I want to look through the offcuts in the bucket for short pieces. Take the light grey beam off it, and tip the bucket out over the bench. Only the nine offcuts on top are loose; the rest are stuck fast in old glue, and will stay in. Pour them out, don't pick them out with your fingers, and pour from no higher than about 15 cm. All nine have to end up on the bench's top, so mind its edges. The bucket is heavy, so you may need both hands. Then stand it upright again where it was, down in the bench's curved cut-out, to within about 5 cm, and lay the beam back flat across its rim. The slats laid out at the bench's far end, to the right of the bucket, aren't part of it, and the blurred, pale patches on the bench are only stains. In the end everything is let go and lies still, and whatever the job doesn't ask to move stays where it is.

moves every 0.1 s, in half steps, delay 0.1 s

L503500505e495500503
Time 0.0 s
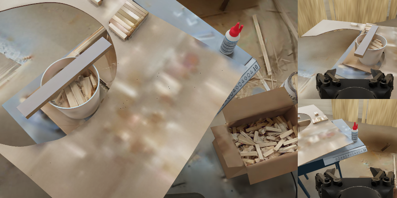C565 R618680309464560571590501544090e623643166 L395676293522557579596503471090e407647153

L513500516501504496500e486502512
L531500532501512492500e469504527
L545502548502516488500e455504541
L559500559502520486500e444502553
L570502567502522486500e436500566
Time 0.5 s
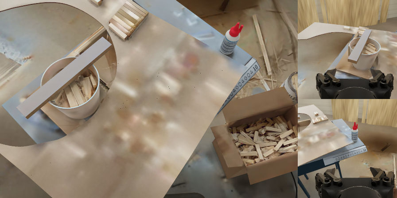C565 R618680309464560571590501544089e623643166 L403675301533554577593497462090e400647159

L581502573501526484500e429496581
L591502572497528483500e425488597
L595504573494530487500e427478607
L600508568492530488500e431468618
L599512563489528492500e440456626
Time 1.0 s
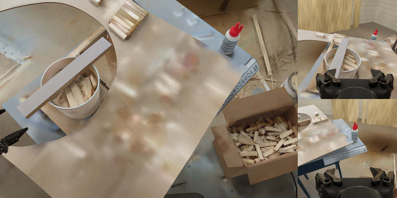C565 R618680309464560571590501544089e623643166 L427675319558549565579484441090e382643183

L596518555486528498500e449442631
L589520550484526501500e461428635
L576526545481522507500e475416634
L558534540482518513500e492408631
L542536538481514517500e508396623
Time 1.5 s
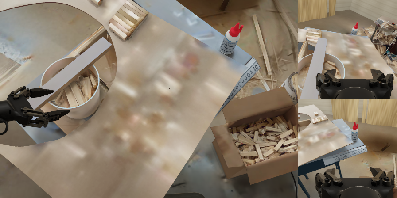C565 R618680309464560571590501544089e623643166 L451680332571557542563474427090e372625217

L518534538482508523500e524386612
L502530539485504526500e538386600
L483526540489502529500e548388587
L466518543493498531500e558392575
L454508545494494534500e567396562
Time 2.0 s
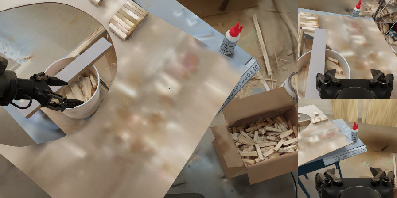C565 R618680309464560571590501544089e623643166 L454688341559575528564477426090e380597244

L446498546497492532500e569404550
L442488545499492530500e569416538
L440482541502492527500e566428527
L445476537504492523500e560438518
L452478530505492521500e549452512
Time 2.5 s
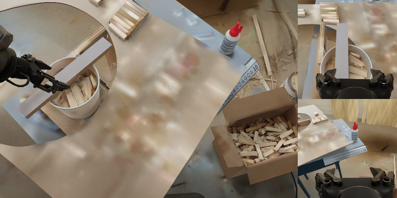C565 R618680309464560571590501544089e623643166 L442686351536588530572494431090e396575255

L466480523504494515500e535468508
L480488513501498508500e521482506
L489494506e510494504
L495498503
hold
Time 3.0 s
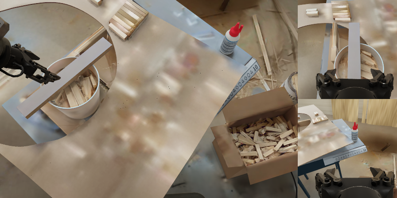C565 R618680309464560571590501544089e623643166 L436682355527591532574501433090e404569257

hold
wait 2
L504512501500500500480
L510522504500502500480
L515524505500502500486
L515522507e522496524
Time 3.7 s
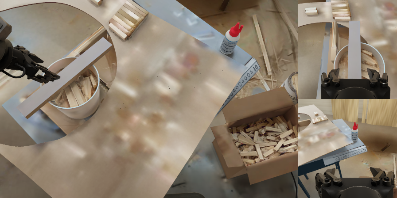C565 R618680309464560571590501544089e623643166 L436685356527591532574502433072e404570258

L517524509e524496524
L509528506
L507526505
L511520510
L512516510502502498500
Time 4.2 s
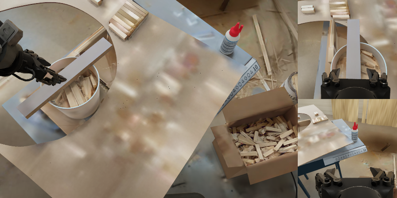C565 R618680309464560571590501544089e623643166 L439692357527591532574502433070e407570264

L511514508
L507514505e512502514
L507512507e514500514
L503510505
L501510504
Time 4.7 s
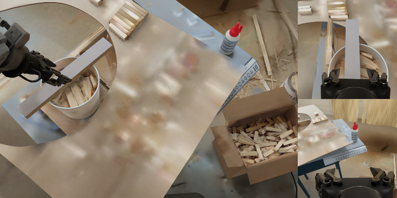C565 R618680309464560571590501544089e623643166 L441695359528590532573502432070e409572267

L503510505
L505508505
L507506507
L507506507
L505506507
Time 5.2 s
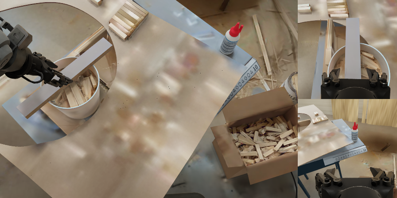C565 R618680309464560571590501544089e623643166 L442698359528591532573502432070e409573269

L505506505
L505506505
L505506505
L505506507
L507506507
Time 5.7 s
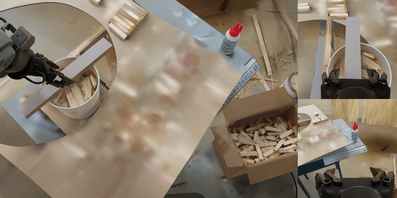C565 R618680309464560571590501544089e623643166 L442700360528591532573502432070e409574270

L507506507
L505506505
L503502505500500500460
L504500503500500500460
L504498503500500500460
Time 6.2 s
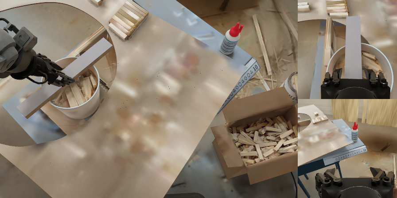C565 R618680309464560571590501544089e623643166 L443701361527591532573502432051e410575271

L504498501500500500460
L504500501500500500460
L504500501500500498460
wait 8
L500488498
L500476498
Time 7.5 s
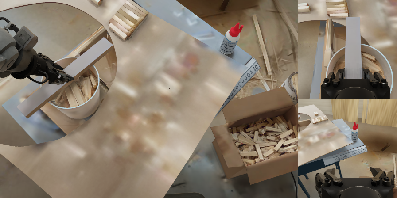C565 R618680309464560571590501544089e623643166 L443701361528591532573501432043e410575271

L498478502
L501482494502506502490
L505484483500510502490
L508480479502510500490
L508482479502508500490
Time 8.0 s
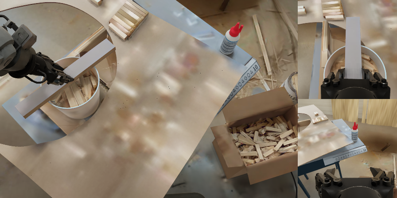C565 R618680309464560571590501544089e623643166 L445697358529591530570501429043e410572269

L508482477500510502490
L504486487502506502490
L502492486502506500490
L506498479500510500490
L506498475500510502490
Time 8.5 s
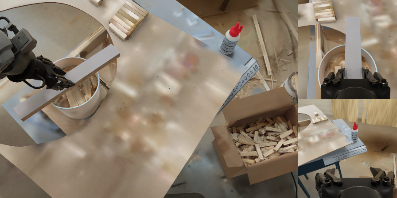C565 R618680309464560571590501544089e623643166 L447695353532591528564501424043e409570266

L508496475502510502490
L508498475502512500490
L508498475500512500490
L505498481500508500490
L507496483502508500490
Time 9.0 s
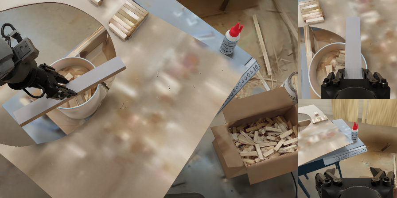C565 R618680309464560571590501544089e623643166 L450695346534591525557501418043e409569263

L506498477502510500490
L509498473502510500490
L509498473500510502490
L508498475500512502490
L508498477502512500490
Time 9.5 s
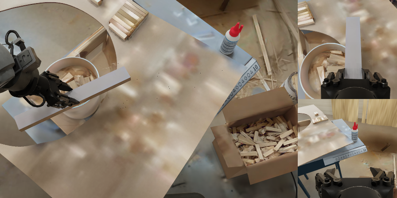C565 R618680309464560571590501544089e623643166 L453695340536591522549501413043e408567261

L505498483502508500490
L505498481500508502490
L508496477500510502490
L510496475502512500490
L509498473502512500490
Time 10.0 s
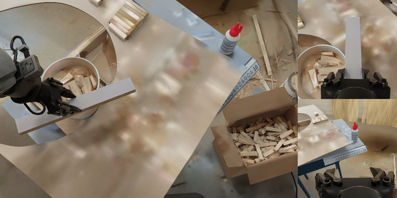C565 R618680309464560571590501544089e623643166 L455695334538591518541501409043e408566259

L509500473500510500490
L508498475500510500490
L505498483502508500490
L505498481502508502490
L508498477500510502490
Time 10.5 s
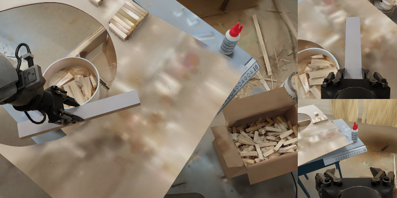C565 R618680309464560571590501544089e623643166 L458696327540590515532501405043e407565257

L510498475500512500490
L508498475502512500490
L508498475502510500490
L508498475502510500490
L505498483502508502490
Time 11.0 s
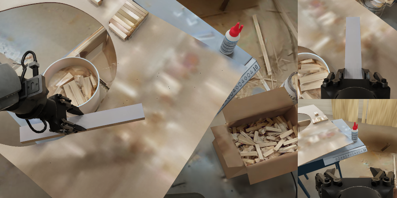C565 R618680309464560571590501544089e623643166 L461696320541590511522501403043e407564255

L505498481500508502490
L508500477500510500490
L510500475502512500490
L508498475502512500490
L510498475500510500490
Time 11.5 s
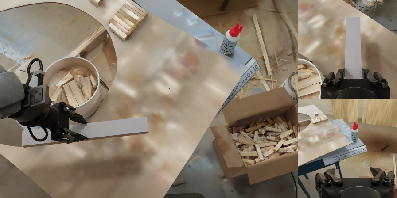C565 R618680309464560571590501544089e623643166 L463696314542590507513502401043e408563254

L508498475500510502490
L507498481502508502490
L507502481502508500490
L510506479502510500490
L510506477502512500490
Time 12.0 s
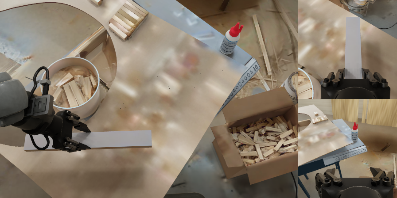C565 R618680309464560571590501544089e623643166 L466696308542591503505501400043e408563252

L510506477502512500490
L510508477500510500490
L510508475500510502490
L507506481502508502490
L506514489502506500490
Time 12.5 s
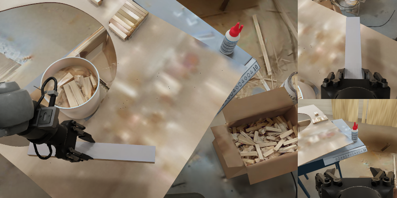C565 R618680309464560571590501544089e623643166 L468699301542591499496501400043e408563253

L503522494
L501528494502504502490
L501528494
L503526492500504500490
L503526492
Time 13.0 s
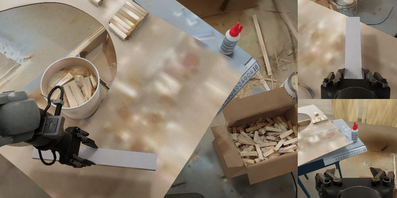C565 R618680309464560571590501544089e623643166 L469705299542591499493502400043e408565257

L503528496502504502490
L500528498
L500526500
L498524502
L497520506
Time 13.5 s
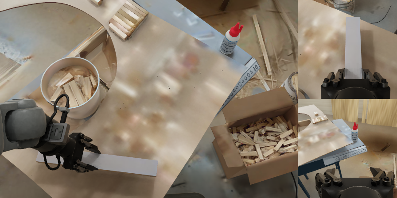C565 R618680309464560571590501544089e623643166 L470712298541591498491502400043e408568263

L499518506
L499516506
L497516506
L497514506
L499512506
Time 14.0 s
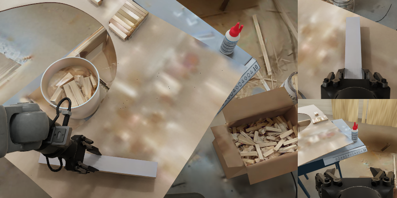C565 R618680309464560571590501544089e623643166 L470716298541591498491502400043e408571266

L499510506
L497510506
L497508506
L499504506
L499504506
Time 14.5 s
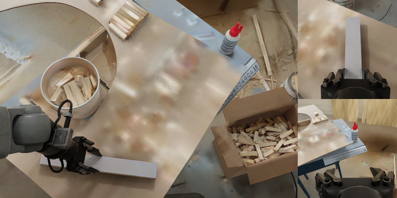C565 R618680309464560571590501544089e623643166 L470719298541591498491502400043e408573268

L499506508504500503490
L497508506
L497508504
L498510502
L497510504
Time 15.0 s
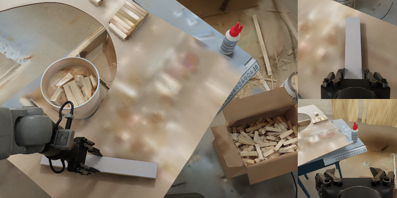C565 R618680309464560571590501544089e623643166 L470721298541591498491502400043e409574270

L497508506
L497508506
L499508508
L499504506502500500527
L497500506502500500527
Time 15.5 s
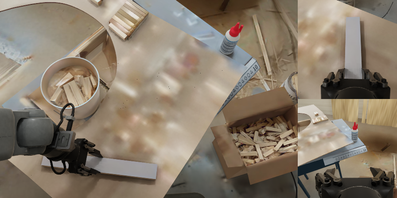C565 R618680309464560571590501544089e623643166 L470723298541591498491502400044e409576271

L497498506502500502524
L497500506502500502508
L497500506
L497498504
L497498504
L497500504
L497500504
L497500504
L497500504
L497500504
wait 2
L498488502
L500474502
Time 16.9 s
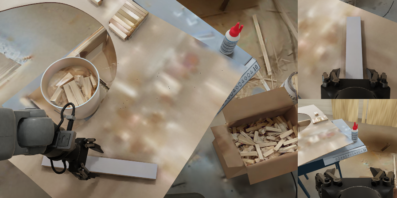C565 R618680309464560571590501544089e623643166 L470723298540592499491503400069e409575271

L500470500
L500470498
L498472498
L500472498
L500470498
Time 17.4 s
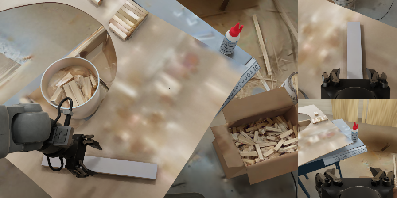C565 R618680309464560571590501544089e623643166 L470716299540592499490503401069e409570266

L500470498
L498482500
L500482502500500498460
L500476502498500498460
L499470506500500500461
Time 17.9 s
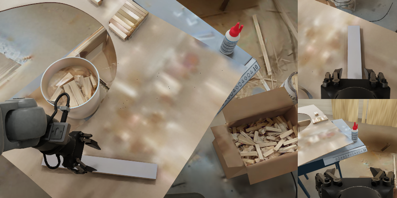C565 R618680309464560571590501544089e623643166 L469710299540592499490503401049e409567261

L498470510500498500480
L498470510500500500492
L498472512
L500470512
L500470510
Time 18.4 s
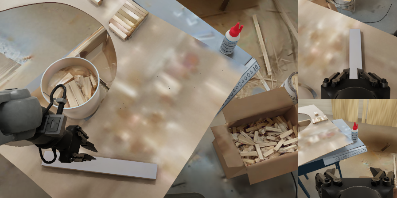C565 R618680309464560571590501544089e623643166 L469702300540592498490503401021e410563256

L501480508
L501492504
L502496500
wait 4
L499500506e501502504
L492500523502504502500e506504513
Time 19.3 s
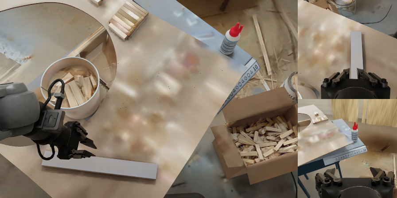C565 R618680309464560571590501544089e623643166 L469699301540592499490503401021e410562255

L482502546503510507500e511506528
L474502569502516511500e519512544
L471502588504520513500e525518555
L470500606506522515500e530522564
L472498617505524517500e535530571
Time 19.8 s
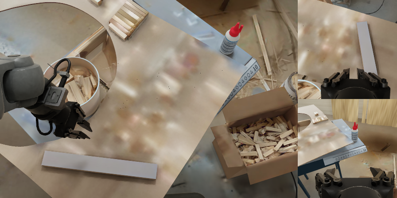C565 R618680309464560571590501544089e623643166 L463699316532595495477503403021e415565264

L477496626505526519500e538538575
L480496629505526521500e542544578
L487494628505526519500e544552576
L493494623503524519500e545558572
L496496617503520519500e543562568
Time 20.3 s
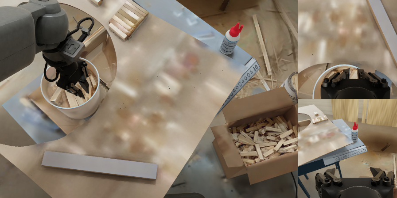C565 R618680309464560571590501544089e623643166 L458698345512599492453498412021e425575282

L500496606503516517500e542564562
L499498591502514514500e540562553
L501500579500510512500e539560547
L499500565500506512500e534554538
L500500549500506510500e526544527
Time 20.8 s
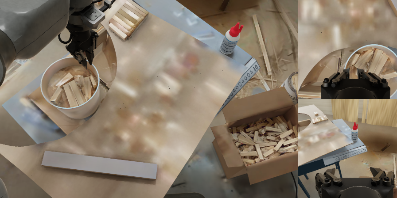C565 R618680309464560571590501544089e623643166 L457698367495599491442490419021e435589296

L500502535501504506500e519532519
L499504520e511520510
L497502508e503508505
hold
hold
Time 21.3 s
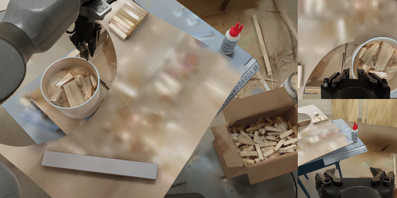C565 R618680309464560571590501544089e623643166 L457698373491599491440488421021e439596300

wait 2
L498510500
L496518497
L497526495
L495528495
L495528495
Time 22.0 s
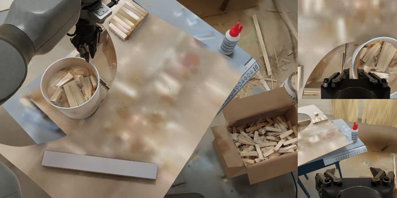C565 R618680309464560571590501544089e623643166 L457701373491599491440488421021e439597300

L495524495
L495522495
L495520495
L494520497
L496518497
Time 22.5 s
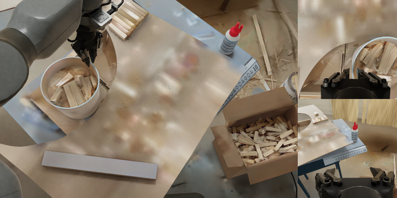C565 R618680309464560571590501544089e623643166 L456706372491599491440488421020e439599301

L496516497
L496512497e488512502
L494512497e488514502
L501512496
L500512498
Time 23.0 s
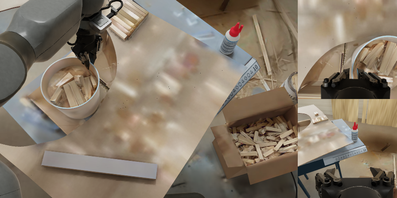C565 R618680309464560571590501544089e623643166 L456709372491599491440488421020e437601301

L498512498
L498510498
L498510498
L496510497
L496512497
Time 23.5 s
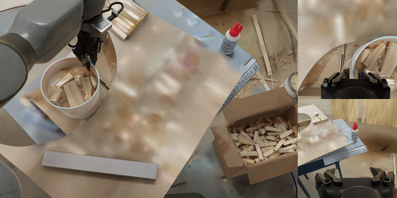C565 R618680309464560571590501544089e623643166 L456711372491599491440488421020e437602301

L496512499
L496512497
L496510499
L496508499e490512500
L496506499500500500479e490512500
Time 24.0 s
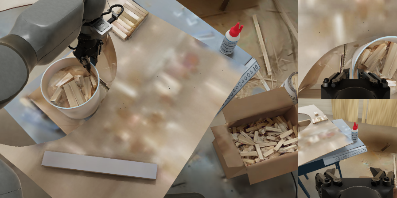C565 R618680309464560571590501544089e623643166 L455713371491599491440488421020e437603302

L500502498500498498479
L500500498500498500489
L498502498498500500493
L500502498498500500493
L501502496500500500493
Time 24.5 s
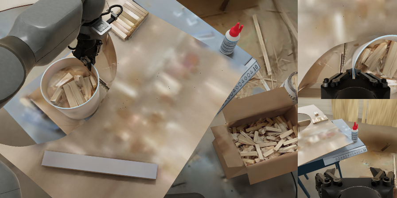C565 R618680309464560571590501544089e623643166 L455714372491599491440488421007e436604302

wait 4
L500500498
L498496498
L498496498
hold
hold
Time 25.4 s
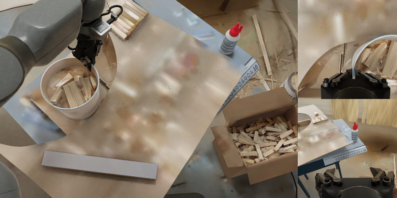C565 R618680309464560571590501544089e623643166 L455713371491599492440488421007e436604302

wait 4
L500500500500500500517
L500500500500500500517
L500500502500500500514
hold
hold
hold
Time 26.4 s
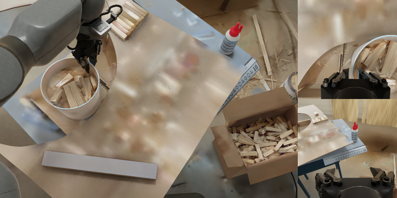C565 R618680309464560571590501544089e623643166 L455713371491599491440488421023e435604301

hold
L500498502500494500500
L497494504500490500500
L493496507500486500500
L491498507500484500500
L491500507500486500500
L493498507500488500500
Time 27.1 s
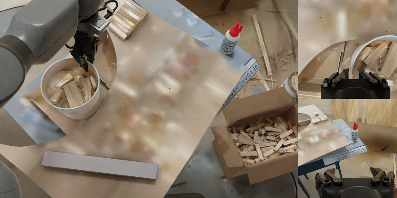C565 R618680309464560571590501544089e623643166 L453712372492599490449487415023e435605302

L495498505500490500500
L495500503502490500500
L495502503502488500500
L493504503500488500500
L489502504500488500500
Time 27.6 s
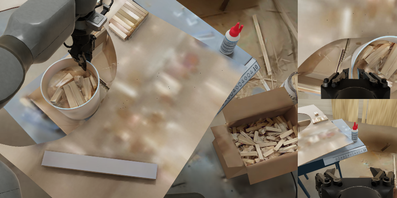C565 R618680309464560571590501544089e623643166 L452712373493599490457488410023e435606302

L489502504500488500500
L493502503500492500500
L494504501500492500500
L494506499500492500500
L492508501500492500500
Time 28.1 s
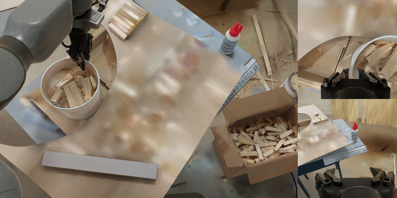C565 R618680309464560571590501544089e623643166 L451713373494599489465488407023e435607302

L496506501500494500476
L496502501500498500477
L498500500500500500486
hold
hold
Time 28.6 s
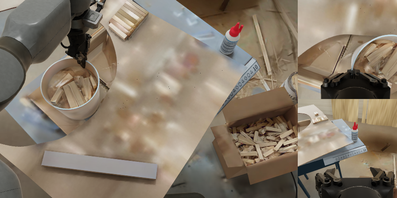C565 R618680309464560571590501544089e623643166 L450714373495599489467488406003e434607302

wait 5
L500496498502500500497
L499492496504500499497
L497482491509500497497
L496476487513500496497
L498474488511502496497
L500470490509504497497
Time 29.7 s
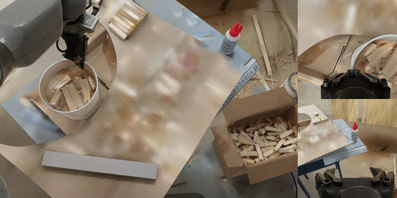C565 R618680309464560571590501544089e623643166 L449711371497600496468495406003e428601298

L501466494507506497497
L498458498507506497497
L495456503509506497497
L497454504509506497496
L500456502509506497496
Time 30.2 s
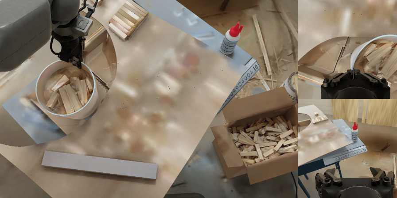C565 R618680309464560571590501544089e623643166 L449706369499600500463500407004e422595293

L501466504506504499496
L501466504506504499497
L501462504507506497496
L499454506509508497496
L501452506509508497496
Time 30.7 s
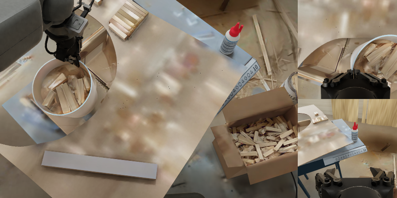C565 R618680309464560571590501544089e623643166 L449700367501600504459504409004e418590289

L503454505509508497496
L501454504509506497496
L501454504509506497496
L501462506506506499496
L503462507506506499496
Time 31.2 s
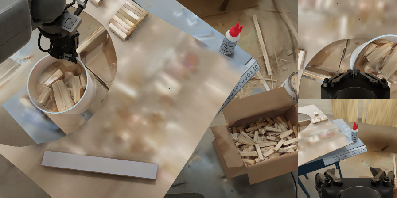C565 R618680309464560571590501544089e623643166 L449693366504600509455509411004e415586284

L501458504509506497496
L499452504509506497496
L501452506509508497496
L503452505509508497497
L501452504509506497496
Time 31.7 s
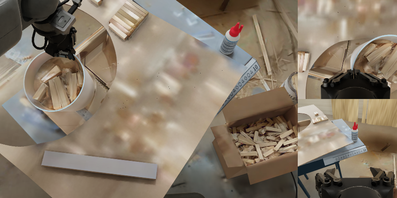C565 R618680309464560571590501544089e623643166 L449686365506599512450514414004e412583280

L501456506509506497496
L503456507509506497496
L501454504509506497496
L503458507509506497496
L501470508506504499496
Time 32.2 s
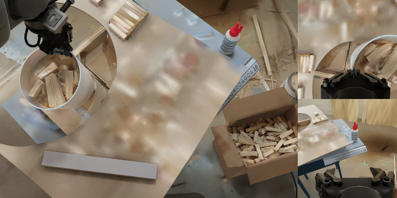C565 R618680309464560571590501544089e623643166 L449679364509598516446518418004e409580275

L502480511
L502482511
L500480510
L500480510
L500482510
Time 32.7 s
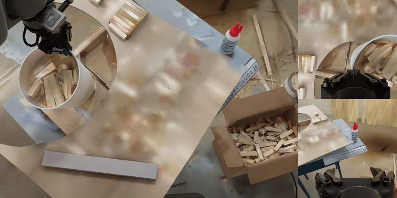C565 R618680309464560571590501544089e623643166 L449678364510598516446519418004e408580274

L500482510
L500480510
L500482510
L500482510
L500482510
L500482510
L500482510
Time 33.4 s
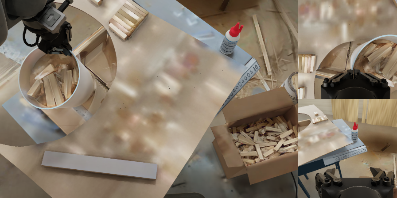C565 R618680309464560571590501544089e623643166 L449678364510598516445519418004e408580274

L501484508
L499490506
L499494504
L499496504
L499496504
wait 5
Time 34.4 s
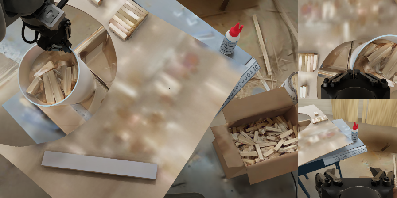C565 R618680309464560571590501544089e623643166 L449676365510598518445520419004e408579274

hold
L510498502502500498496
L520496503505502497496
L530494503505504495496
L530494503505504495496
L530496505505502497496
L532496503505502497496
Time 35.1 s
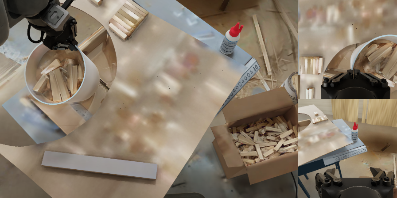C565 R618680309464560571590501544089e623643166 L454675366513597521444524421004e408579274

L532494503505504495496
L532494503505504495496
L532494503505502495496
L532494503507502495496
L532494503507504495496
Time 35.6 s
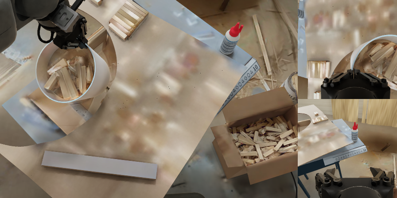C565 R618680309464560571590501544089e623643166 L461674367517595525443530423004e409579274

L532494503505504495496
L532494505505504495496
L534494506505504495496
L530498503505502497496
L530500503505502497496
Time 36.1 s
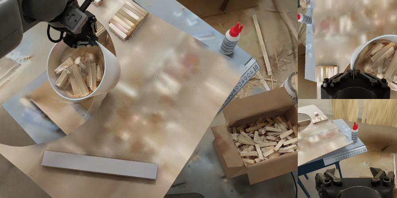C565 R618680309464560571590501544089e623643166 L469672369521594529442535426004e410578275

L532498503505504495496
L534496506505504493497
L534496506505502495496
L534498504505502495496
L534496504505504495496
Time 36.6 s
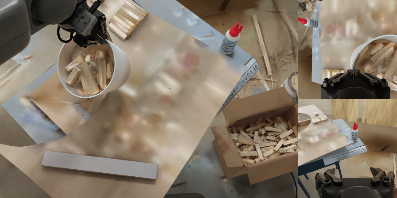C565 R618680309464560571590501544089e623643166 L476671370525591532442540429003e411578276

L532496503505504495497
L534496506505504495497
L524498502505502497497
L524498504505502495497
L528498505505502495497
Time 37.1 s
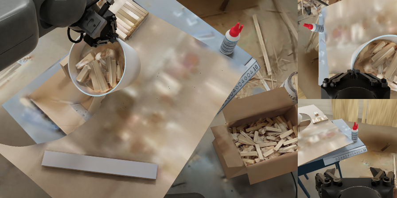C565 R618680309464560571590501544089e623643166 L482670371528589535441545433003e412579277

L535496506505504493497
L536496504505504493497
L534496506507504493497
L534496506507504493497
L534496506505502493497
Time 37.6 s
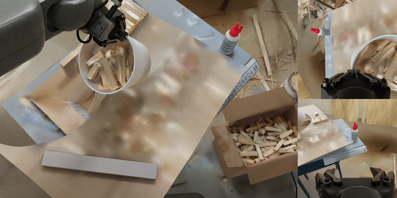C565 R618680309464560571590501544089e623643166 L489669373533586538441551437003e412579278

L534496506505502493497
L526496504505502495497
L526496504505502495497
L529498507505504493497
L535496508507504493497
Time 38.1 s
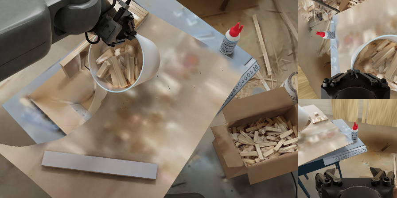C565 R618680309464560571590501544089e623643166 L495668374537584541442555440003e413580279

L535496506507504493497
L535496506506504491497
L535496506506504491497
L535494508508504491497
L535492508508502491497
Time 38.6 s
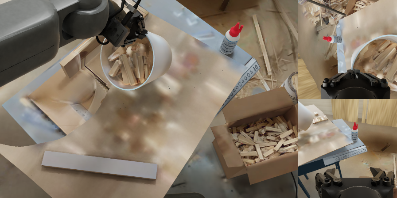C565 R618680309464560571590501544089e623643166 L503668376543579543443561445003e414581281

L526496504505502495497
L526498504505502495497
L531496507506504491497
L537494508508504489497
L537494508508504489497
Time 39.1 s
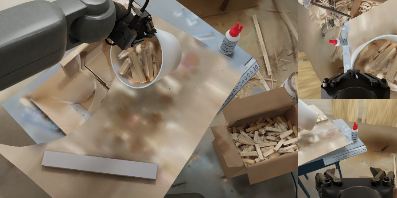C565 R618680309464560571590501544089e623643166 L509668377547576546444566449003e415583283

L535494510508504491497
L535496508508504491497
L535492510508504489497
L535492510508502489497
L525492506505502493497
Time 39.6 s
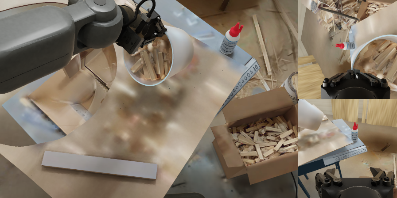C565 R618680309464560571590501544089e623643166 L517669379553570548447571454003e416586285

L527492507505502493497
L531492509508502489497
L537492510508504487497
L535492510508504489497
L535494510508504489497
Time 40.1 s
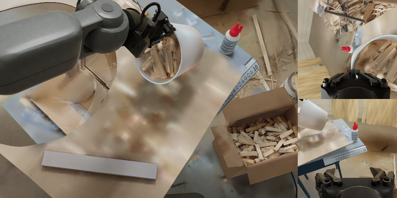C565 R618680309464560571590501544089e623643166 L523669380558565549450576459003e418588288

L534490512508504487497
L534488512508502487497
L531488511508502489497
L533488510510504488497
L535488510511504484497
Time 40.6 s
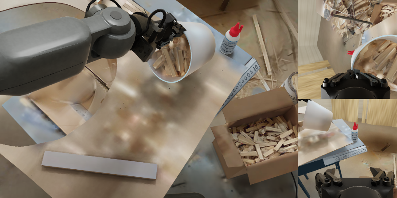C565 R618680309464560571590501544089e623643166 L530670382564558551454582465003e419592290

L535488508511504484497
L535488508513504484497
L533486508511502484497
L528484503516502474497
L523482498524504467497
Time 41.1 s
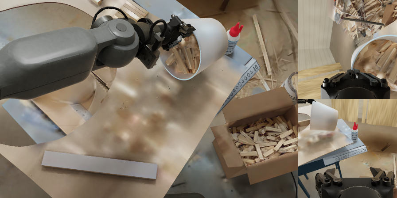C565 R618680309464560571590501544089e623643166 L538670383572545553463589475003e419598293

L502486488522502465497
L487488480522500465497
L488490486514500476497
L489490484512500476497
L487480480519500469497
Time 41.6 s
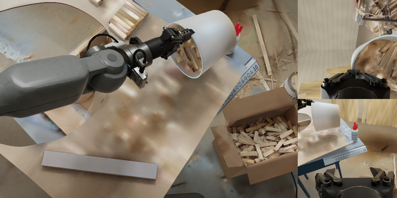C565 R618680309464560571590501544089e623643166 L537668381580517558485598491003e412611293

L488484486514500476496
L486488486514500476496
L485480481521500469496
L486484487514500476495
L484484487514500476495
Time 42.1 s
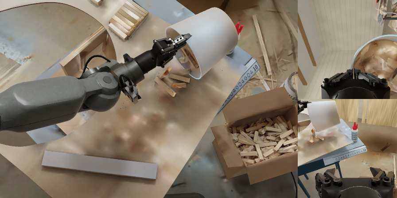C565 R618680309464560571590501544089e623643166 L533667377581493558505600505005e409623292

L481472481522500467495
L483476483519500471493
L486476487514498476492
L491462490511500482492
L500454490508502487492e507482505
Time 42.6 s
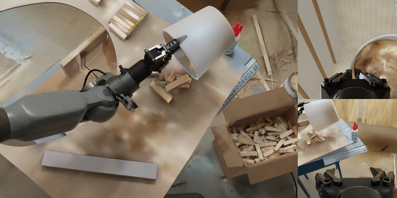C565 R618680309464560571590501544089e623643166 L529665375577471556523596518009e408633292

L500446490506502489491e505472507
L502458490505500493490
L500462490500500498490
L497460493495500503490
L497456495
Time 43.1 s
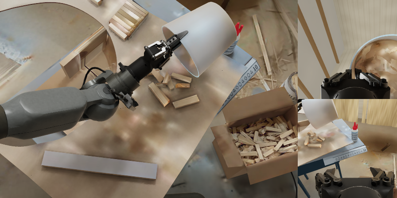C565 R618680309464560571590501544089e623643166 L529659374577470556524595518010e408628292

L497468493497502506490
L497484493490502512490
L490484498485500520490
L490482500484502524490
L492478499484502526490
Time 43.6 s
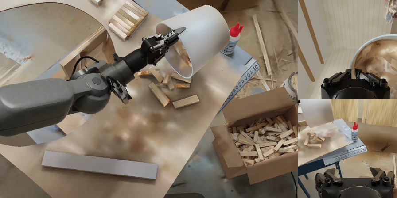C565 R618680309464560571590501544089e623643166 L527659376580490559508599507011e404617288

L492480499481500527490
L492480501481500527490
L492480501482502525490
L491482505484502526490
L493482507483500528490
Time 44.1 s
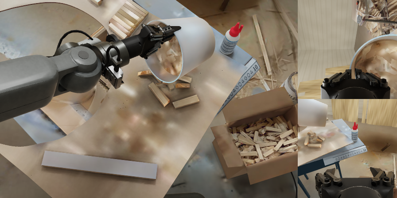C565 R618680309464560571590501544089e623643166 L524660376579525556479597486011e403599282

L484482510481498527490
L480482509481498527490
L476484510486494522491
L474484510489492516494
L472490508487492514500
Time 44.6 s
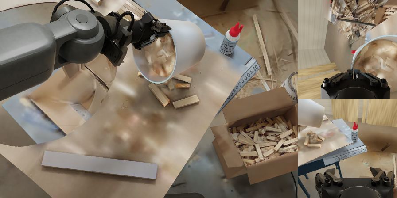C565 R618680309464560571590501544089e623643166 L518661376567555550455584468004e409586280

L483490505492496509500
L483488505497496506500
L477490502495492507500
L471494503492492511497
L473494504490492509497
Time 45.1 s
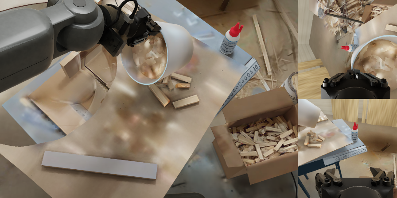C565 R618680309464560571590501544089e623643166 L512662375557567548448574459003e411581278

L479490507493492505497
L477492504495494505497
L473494504495494507497
L471496503495492507497
L473496504495492505497
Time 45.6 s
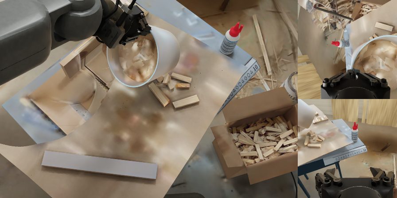C565 R618680309464560571590501544089e623643166 L505662374549575545444566450003e413578277

L471498501493492507497
L473498504493494507497
L475496504495494503497
L473496504497492504497
L469500501495492505497
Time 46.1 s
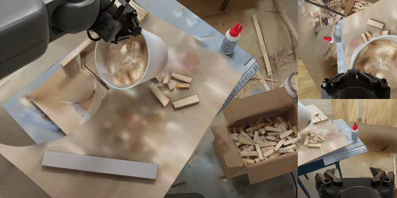C565 R618680309464560571590501544089e623643166 L498663373541581542442558443003e414575276

L469502501495494505497
L471502501495494503497
L471500501495494503497
L469502501495492503497
L475500504495494503497
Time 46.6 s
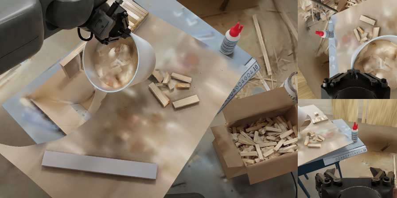C565 R618680309464560571590501544089e623643166 L490665372534586539441552438003e414574275

L475500502495494503497
L473500502495494503497
L470504499495494503497
L469504501498494502497
L467504501496494501497
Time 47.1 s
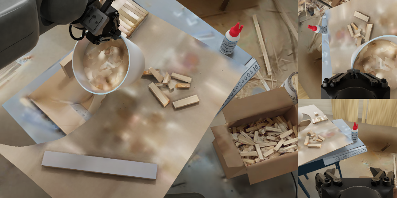C565 R618680309464560571590501544089e623643166 L484666371529589536442546433003e414574274

L468504499495492503497
L470504499495492503497
L470502499495494503497
L477502502
L479502503498496502497
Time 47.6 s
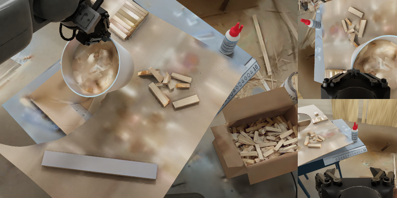C565 R618680309464560571590501544089e623643166 L477667370524591533443540428003e414573274

L478502500498496502497
L476504500498494502497
L478504500
L480502501498496502497
L482504499
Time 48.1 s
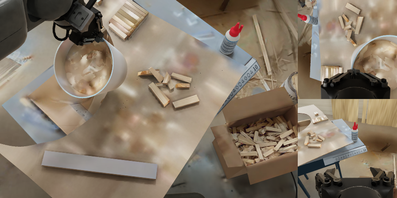C565 R618680309464560571590501544089e623643166 L472668369521593531444538426003e413574273

L486504500498496502497
L486502500
L484502501
L486502502498496500497
L486502500
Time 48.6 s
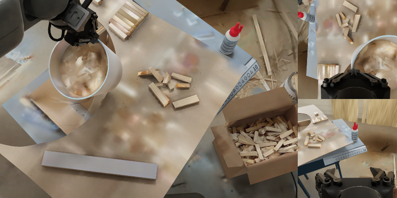C565 R618680309464560571590501544089e623643166 L469669368519593530445535424003e413574273

L490502500
L490504500498498500497
L488504500498496502497
L488504502
L490504500
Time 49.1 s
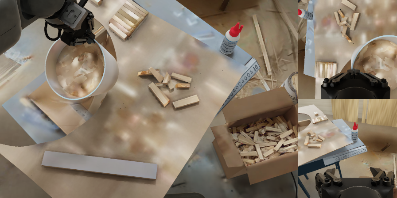C565 R618680309464560571590501544089e623643166 L466669368518594529446534423003e412574273

L490504498
L488504498498498502497
L488504498
L490504500
L493502503
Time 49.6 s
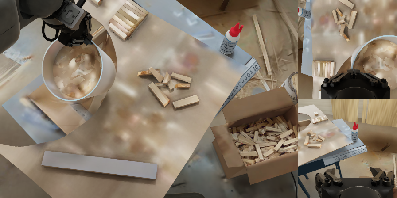C565 R618680309464560571590501544089e623643166 L465670368516595528446532422003e412574273

L493502503
L496502501
L496502501
L496502501
L496502501
L496502501
L496502501
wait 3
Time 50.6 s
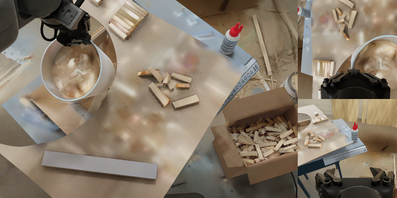C565 R618680309464560571590501544089e623643166 L464670368516595528446532422003e412574272

hold
L493502495
L485502491
L478504486
L476504484
L476504484
L478502484
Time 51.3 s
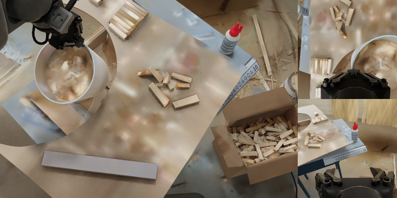C565 R618680309464560571590501544089e623643166 L459670366517595528447532422003e409574270

L486502487
L486504487
L482506485
L477508482
L478508484498500500497
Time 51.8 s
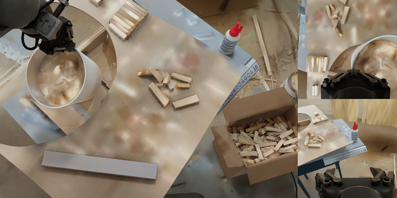C565 R618680309464560571590501544089e623643166 L453671363516595528447533422003e405575266

L480508485
L479506482
L482506485
L489514490
L493522491500500502497
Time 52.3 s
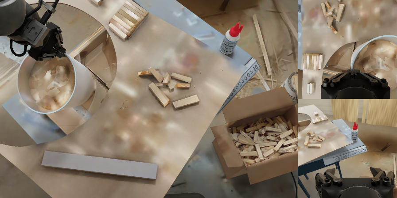C565 R618680309464560571590501544089e623643166 L447673360517595528447532421003e401576263

L493528491
L494532489
L491532490496502501497
L491532490
L495524493
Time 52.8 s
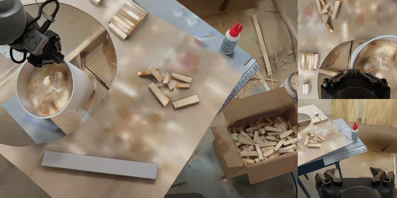C565 R618680309464560571590501544089e623643166 L445680359516595527447531421003e400578263

L499524496
L503530494
L503534494498500502497
L503534494
L505534497498500502497
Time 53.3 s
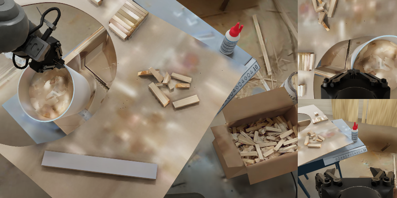C565 R618680309464560571590501544089e623643166 L444686359515595527447531421003e399580265

L505534495496500501497
L505524495
L502522498
L504526503500502502497
L502532498
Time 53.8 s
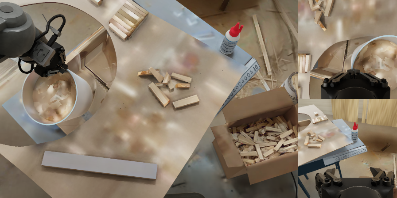C565 R618680309464560571590501544089e623643166 L445692359515596525447529420003e400582268

L503532496497500504497
L504530501495500503497
L508530503493502505497
L505522505493500503497
L509518506491500505497
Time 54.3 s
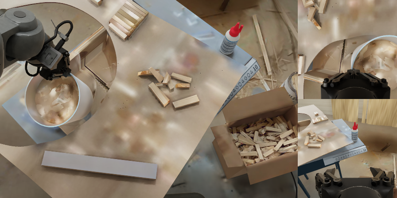C565 R618680309464560571590501544089e623643166 L445699359512597522446525420003e403584273

L512516510491500507497
L516516513489502506497
L514520513489502506497
L514522514487500508497
L514526514486500510497
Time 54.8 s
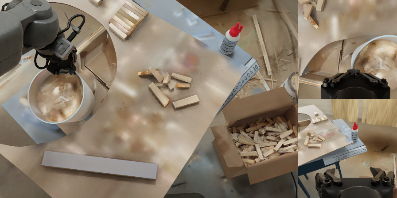C565 R618680309464560571590501544089e623643166 L447703363507599514445515418003e411586281

L514526513487500508497
L512526510487500508497
L512528510484500510497
L512530510484502510497
L511530510485500508497
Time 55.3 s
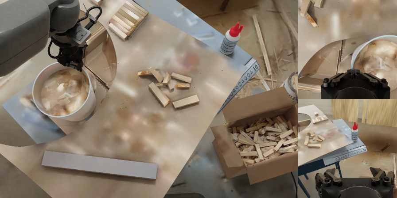C565 R618680309464560571590501544089e623643166 L450707367499600502444501417003e423591292

L511532510484500510497
L509528506487500508497
L508524503491500507497
L504522501491500505497
L505518497493502503525e508526512
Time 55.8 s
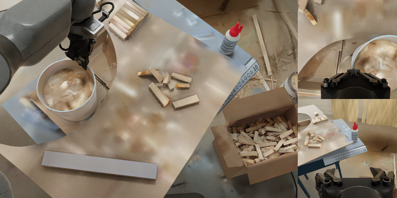C565 R618680309464560571590501544089e623643166 L452711370492599493445490417003e433599299

L501514494496500501525
L500512490496500499520
L498514486496500501505
L500514486
L500514486
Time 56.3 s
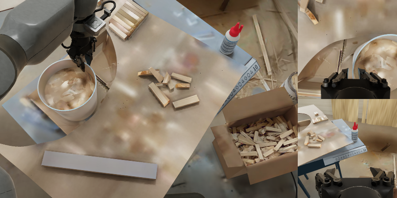C565 R618680309464560571590501544089e623643166 L452711371492599492445489417027e434601300

L500514486
L502502486496502501518
L502490488496502501518
L505478493498502500512
L505476497
L505476495
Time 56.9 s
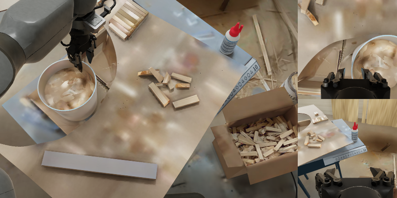C565 R618680309464560571590501544089e623643166 L452707371492599492445489417043e434600300

L503478494
L502480498
L503480494498500502526
L506478491498500502526
L508476491498500500518
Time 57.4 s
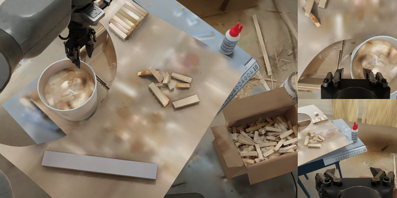C565 R618680309464560571590501544089e623643166 L453700371492599492445488417058e434597299

L508478489
L506478489
L504478489
L504482489
L505484483498500500506e504478490
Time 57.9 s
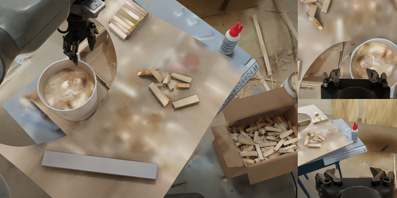C565 R618680309464560571590501544089e623643166 L454693371492599492445489417069e434593297

L506484479498498498506e500474488
L502482478498498500505
L504484476
L504484474496498497500
L506484475
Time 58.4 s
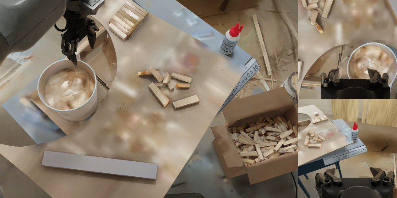C565 R618680309464560571590501544089e623643166 L456687367494599492446490416075e433587294

L503488480498498500500
L505498485
L500506488
L499508492
L499508494
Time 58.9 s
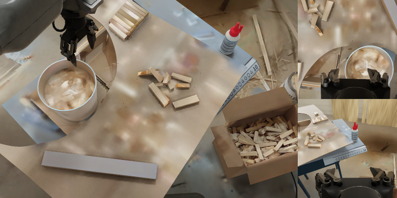C565 R618680309464560571590501544089e623643166 L456684365495600492447490416075e432585292

L499508494
L499508494
L499506494
L499506494
L499506494
L499504496
L499504496
L499504496
L499504496
L499504496
L500504498
L500502498
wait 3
L501502496498500498500e498498498
L498508486e493490491
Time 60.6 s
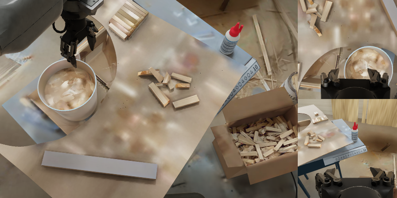C565 R618680309464560571590501544089e623643166 L456685364495599490447489416075e431584292

L497516469501498494500e485476479
L496524449502498490500e477464468
L490530427500496490500e472456459
L491536407496492485500e472452451
L492540389495486483500e469450444
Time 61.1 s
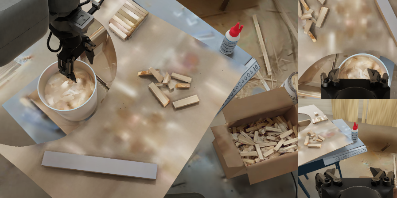C565 R618680309464560571590501544089e623643166 L456690353505600492449495414075e426577285

L493542375495482481500e466452437
L501540364495478479500e467454432
L508534359493474479500e467458430
L517528361494472477500e471464432
L524522372494470477500e473470435
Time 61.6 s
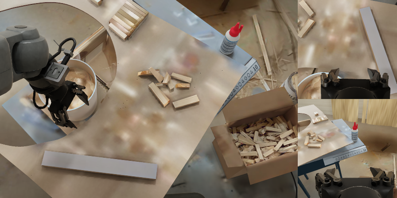C565 R618680309464560571590501544089e623643166 L458700323526596493468502405075e418566269

L526516383493472481500e475478443
L526510405494476485500e480482450
L524504429496482487500e486488463
L516502456499490492500e492492476
L507500481e498496489
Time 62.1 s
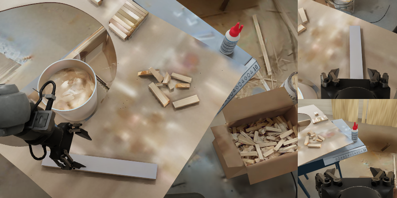C565 R618680309464560571590501544089e623643166 L464703300541591498490502401075e413561257

L503498494
hold
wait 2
L502512500500500500495
L502524498500500502495
L503530494
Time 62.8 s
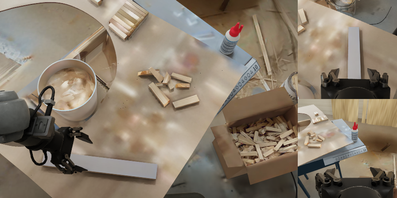C565 R618680309464560571590501544089e623643166 L465704299542591498491502400073e413561257

L503528494
L503530494
L505530497502502502500
L505530497
L505524495
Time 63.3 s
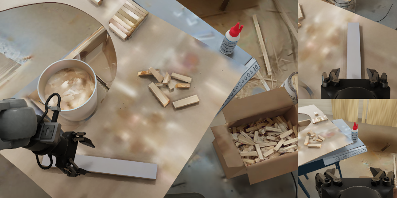C565 R618680309464560571590501544089e623643166 L466711298541591499491503400071e413565263

L505524495
L509526497
L509528497
L508528499500500502500
L508528499
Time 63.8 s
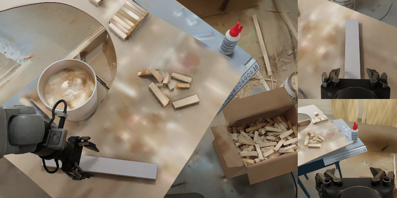C565 R618680309464560571590501544089e623643166 L467718297541591499491503400071e413569268

L506518501
L506516501
L510520504
L506514501502502502460
L502506500502502502460
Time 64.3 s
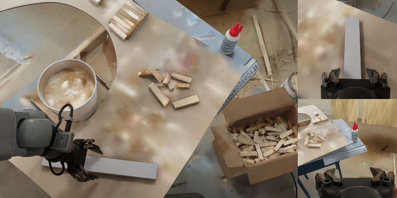C565 R618680309464560571590501544089e623643166 L469723297540591499491503400065e414572273

L500500500500502500460
L500500500500502500460
L500500502500500500460
L500500502500500500460
L500488502
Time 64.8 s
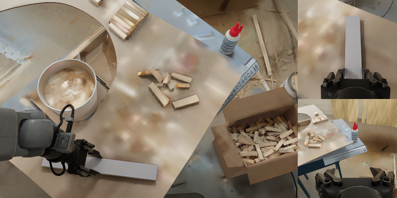C565 R618680309464560571590501544089e623643166 L469723297540592499491503400043e415572273

L500476502
L502470502
L502470500
L500470500
L500470500
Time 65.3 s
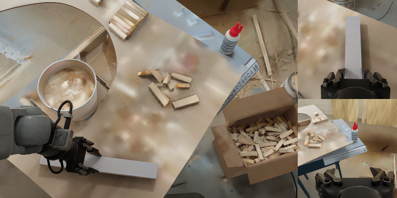C565 R618680309464560571590501544089e623643166 L469717297540592499491503400043e415568269

L500470500
L500470500
L500470502
L500472502
L500472502
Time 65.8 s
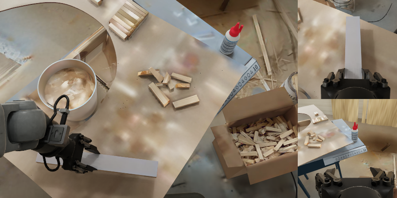C565 R618680309464560571590501544089e623643166 L469710297540592499491503400043e415563262

L500470500
L500482500
L500482500
L500476498
L500470502
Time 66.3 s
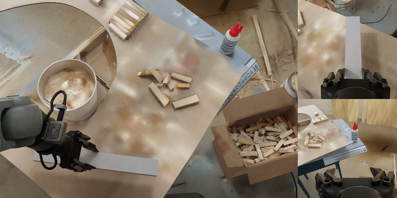C565 R618680309464560571590501544089e623643166 L469704297540592499491503400043e416560257

L500470502
L500470502
L500470500
L500482500
L500494502
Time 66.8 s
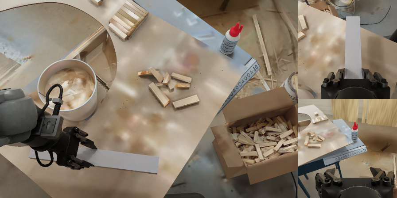C565 R618680309464560571590501544089e623643166 L470697297540592499491503400043e416557252

hold
hold
L496500522502494500490e497504504
L485500575504474501490e489514516
L468498641508450499490e479528529
L446494686510432500490e469540537
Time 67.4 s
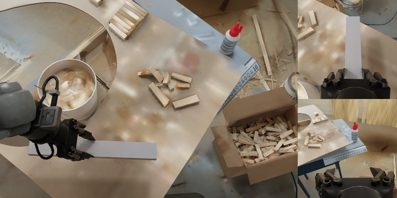C565 R618680309464560571590501544089e623643166 L467696307540592506505504400043e414559253

L424494698507422497490e466550543
L410494684501422494490e466552543
L403496652499428496490e470550535
L418498612497444495490e475542526
L449498564497466495490e485528516
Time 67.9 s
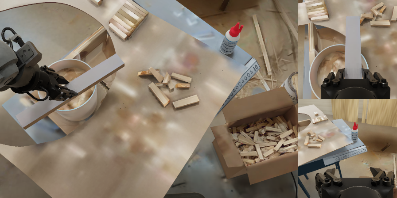C565 R618680309464560571590501544089e623643166 L448696349529591529566503425043e407569262

L477498529500486498490e493512507
L496496510
L501498504
L501498504
L501498504
L501498504
L501498504
L501498504
hold
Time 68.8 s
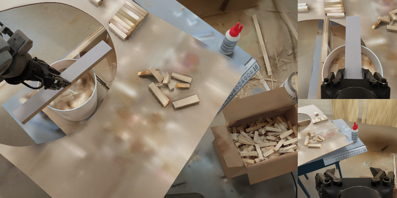C565 R618680309464560571590501544089e623643166 L443696355528591532573502432043e405573264

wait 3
L500504500
L500508500
L500510500
L500508500
L500506500
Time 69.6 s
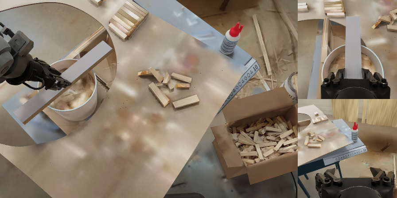C565 R618680309464560571590501544089e623643166 L443697355528591532573502432043e405573265

L500508500
L500508500
L498510500
L500508502e507498507
L500510500e507498507
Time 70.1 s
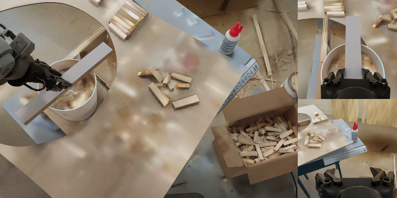C565 R618680309464560571590501544089e623643166 L443699355528591532573502432043e405574266

L496510499
L496510497
L498506500500500502529
L498502500500500500529
L498502498500502500526
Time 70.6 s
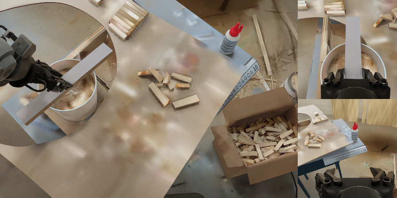C565 R618680309464560571590501544089e623643166 L443701356528591532573502432054e406574267

L499502496500500500509
L499502496
L499504496
L499502496
L499502496
L499502496
L499502496
L499502496
L499502496
L498502498
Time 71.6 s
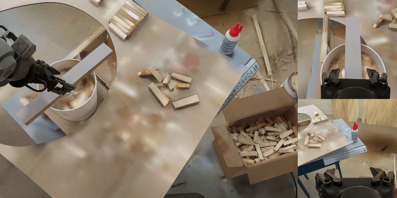C565 R618680309464560571590501544089e623643166 L443701356528590533573502432071e406574267

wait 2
L495490495498500500509
L491480490498500500509
L489472492500502500506
L491474490
L491474490
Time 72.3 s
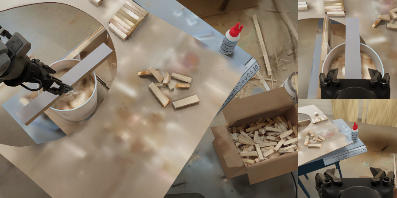C565 R618680309464560571590501544089e623643166 L442697354528591532573501432079e405572264

L491474490
L491474490
L493478491
L491478490
L488478490e509480483
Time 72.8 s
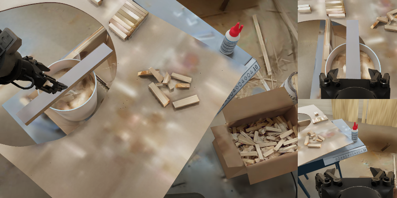C565 R618680309464560571590501544089e623643166 L439690352528591532573501432079e405569259

L485476491e511480484
L487474492
L487474492
L487476492
L487476492
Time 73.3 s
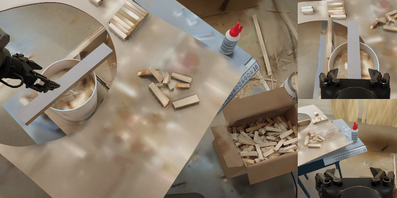C565 R618680309464560571590501544089e623643166 L436684350528591532573501432079e406565254

L487476492
L491484494e512486490
L494494499e512488498
hold
hold
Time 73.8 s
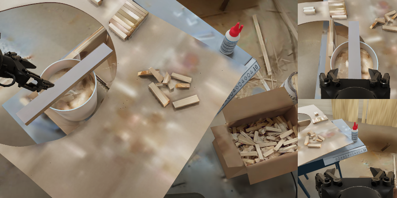C565 R618680309464560571590501544089e623643166 L434681348528591531573501432079e407563252

hold
hold
hold
hold
hold
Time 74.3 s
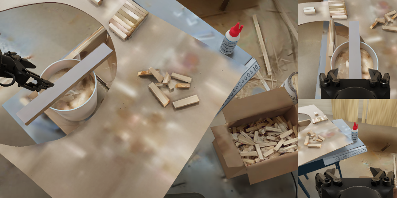C565 R618680309464560571590501544089e623643166 L434680348528591532573501431079e407563252

hold
hold
hold
hold
hold
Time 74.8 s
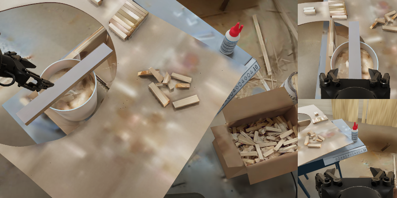C565 R618680309464560571590501544089e623643166 L434680348528591532573501431079e407563252

hold
hold
hold
hold
hold
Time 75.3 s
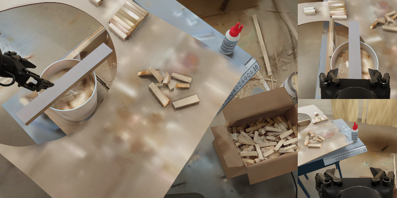C565 R618680309464560571590501544089e623643166 L434680348528591532573501431079e407563252

done
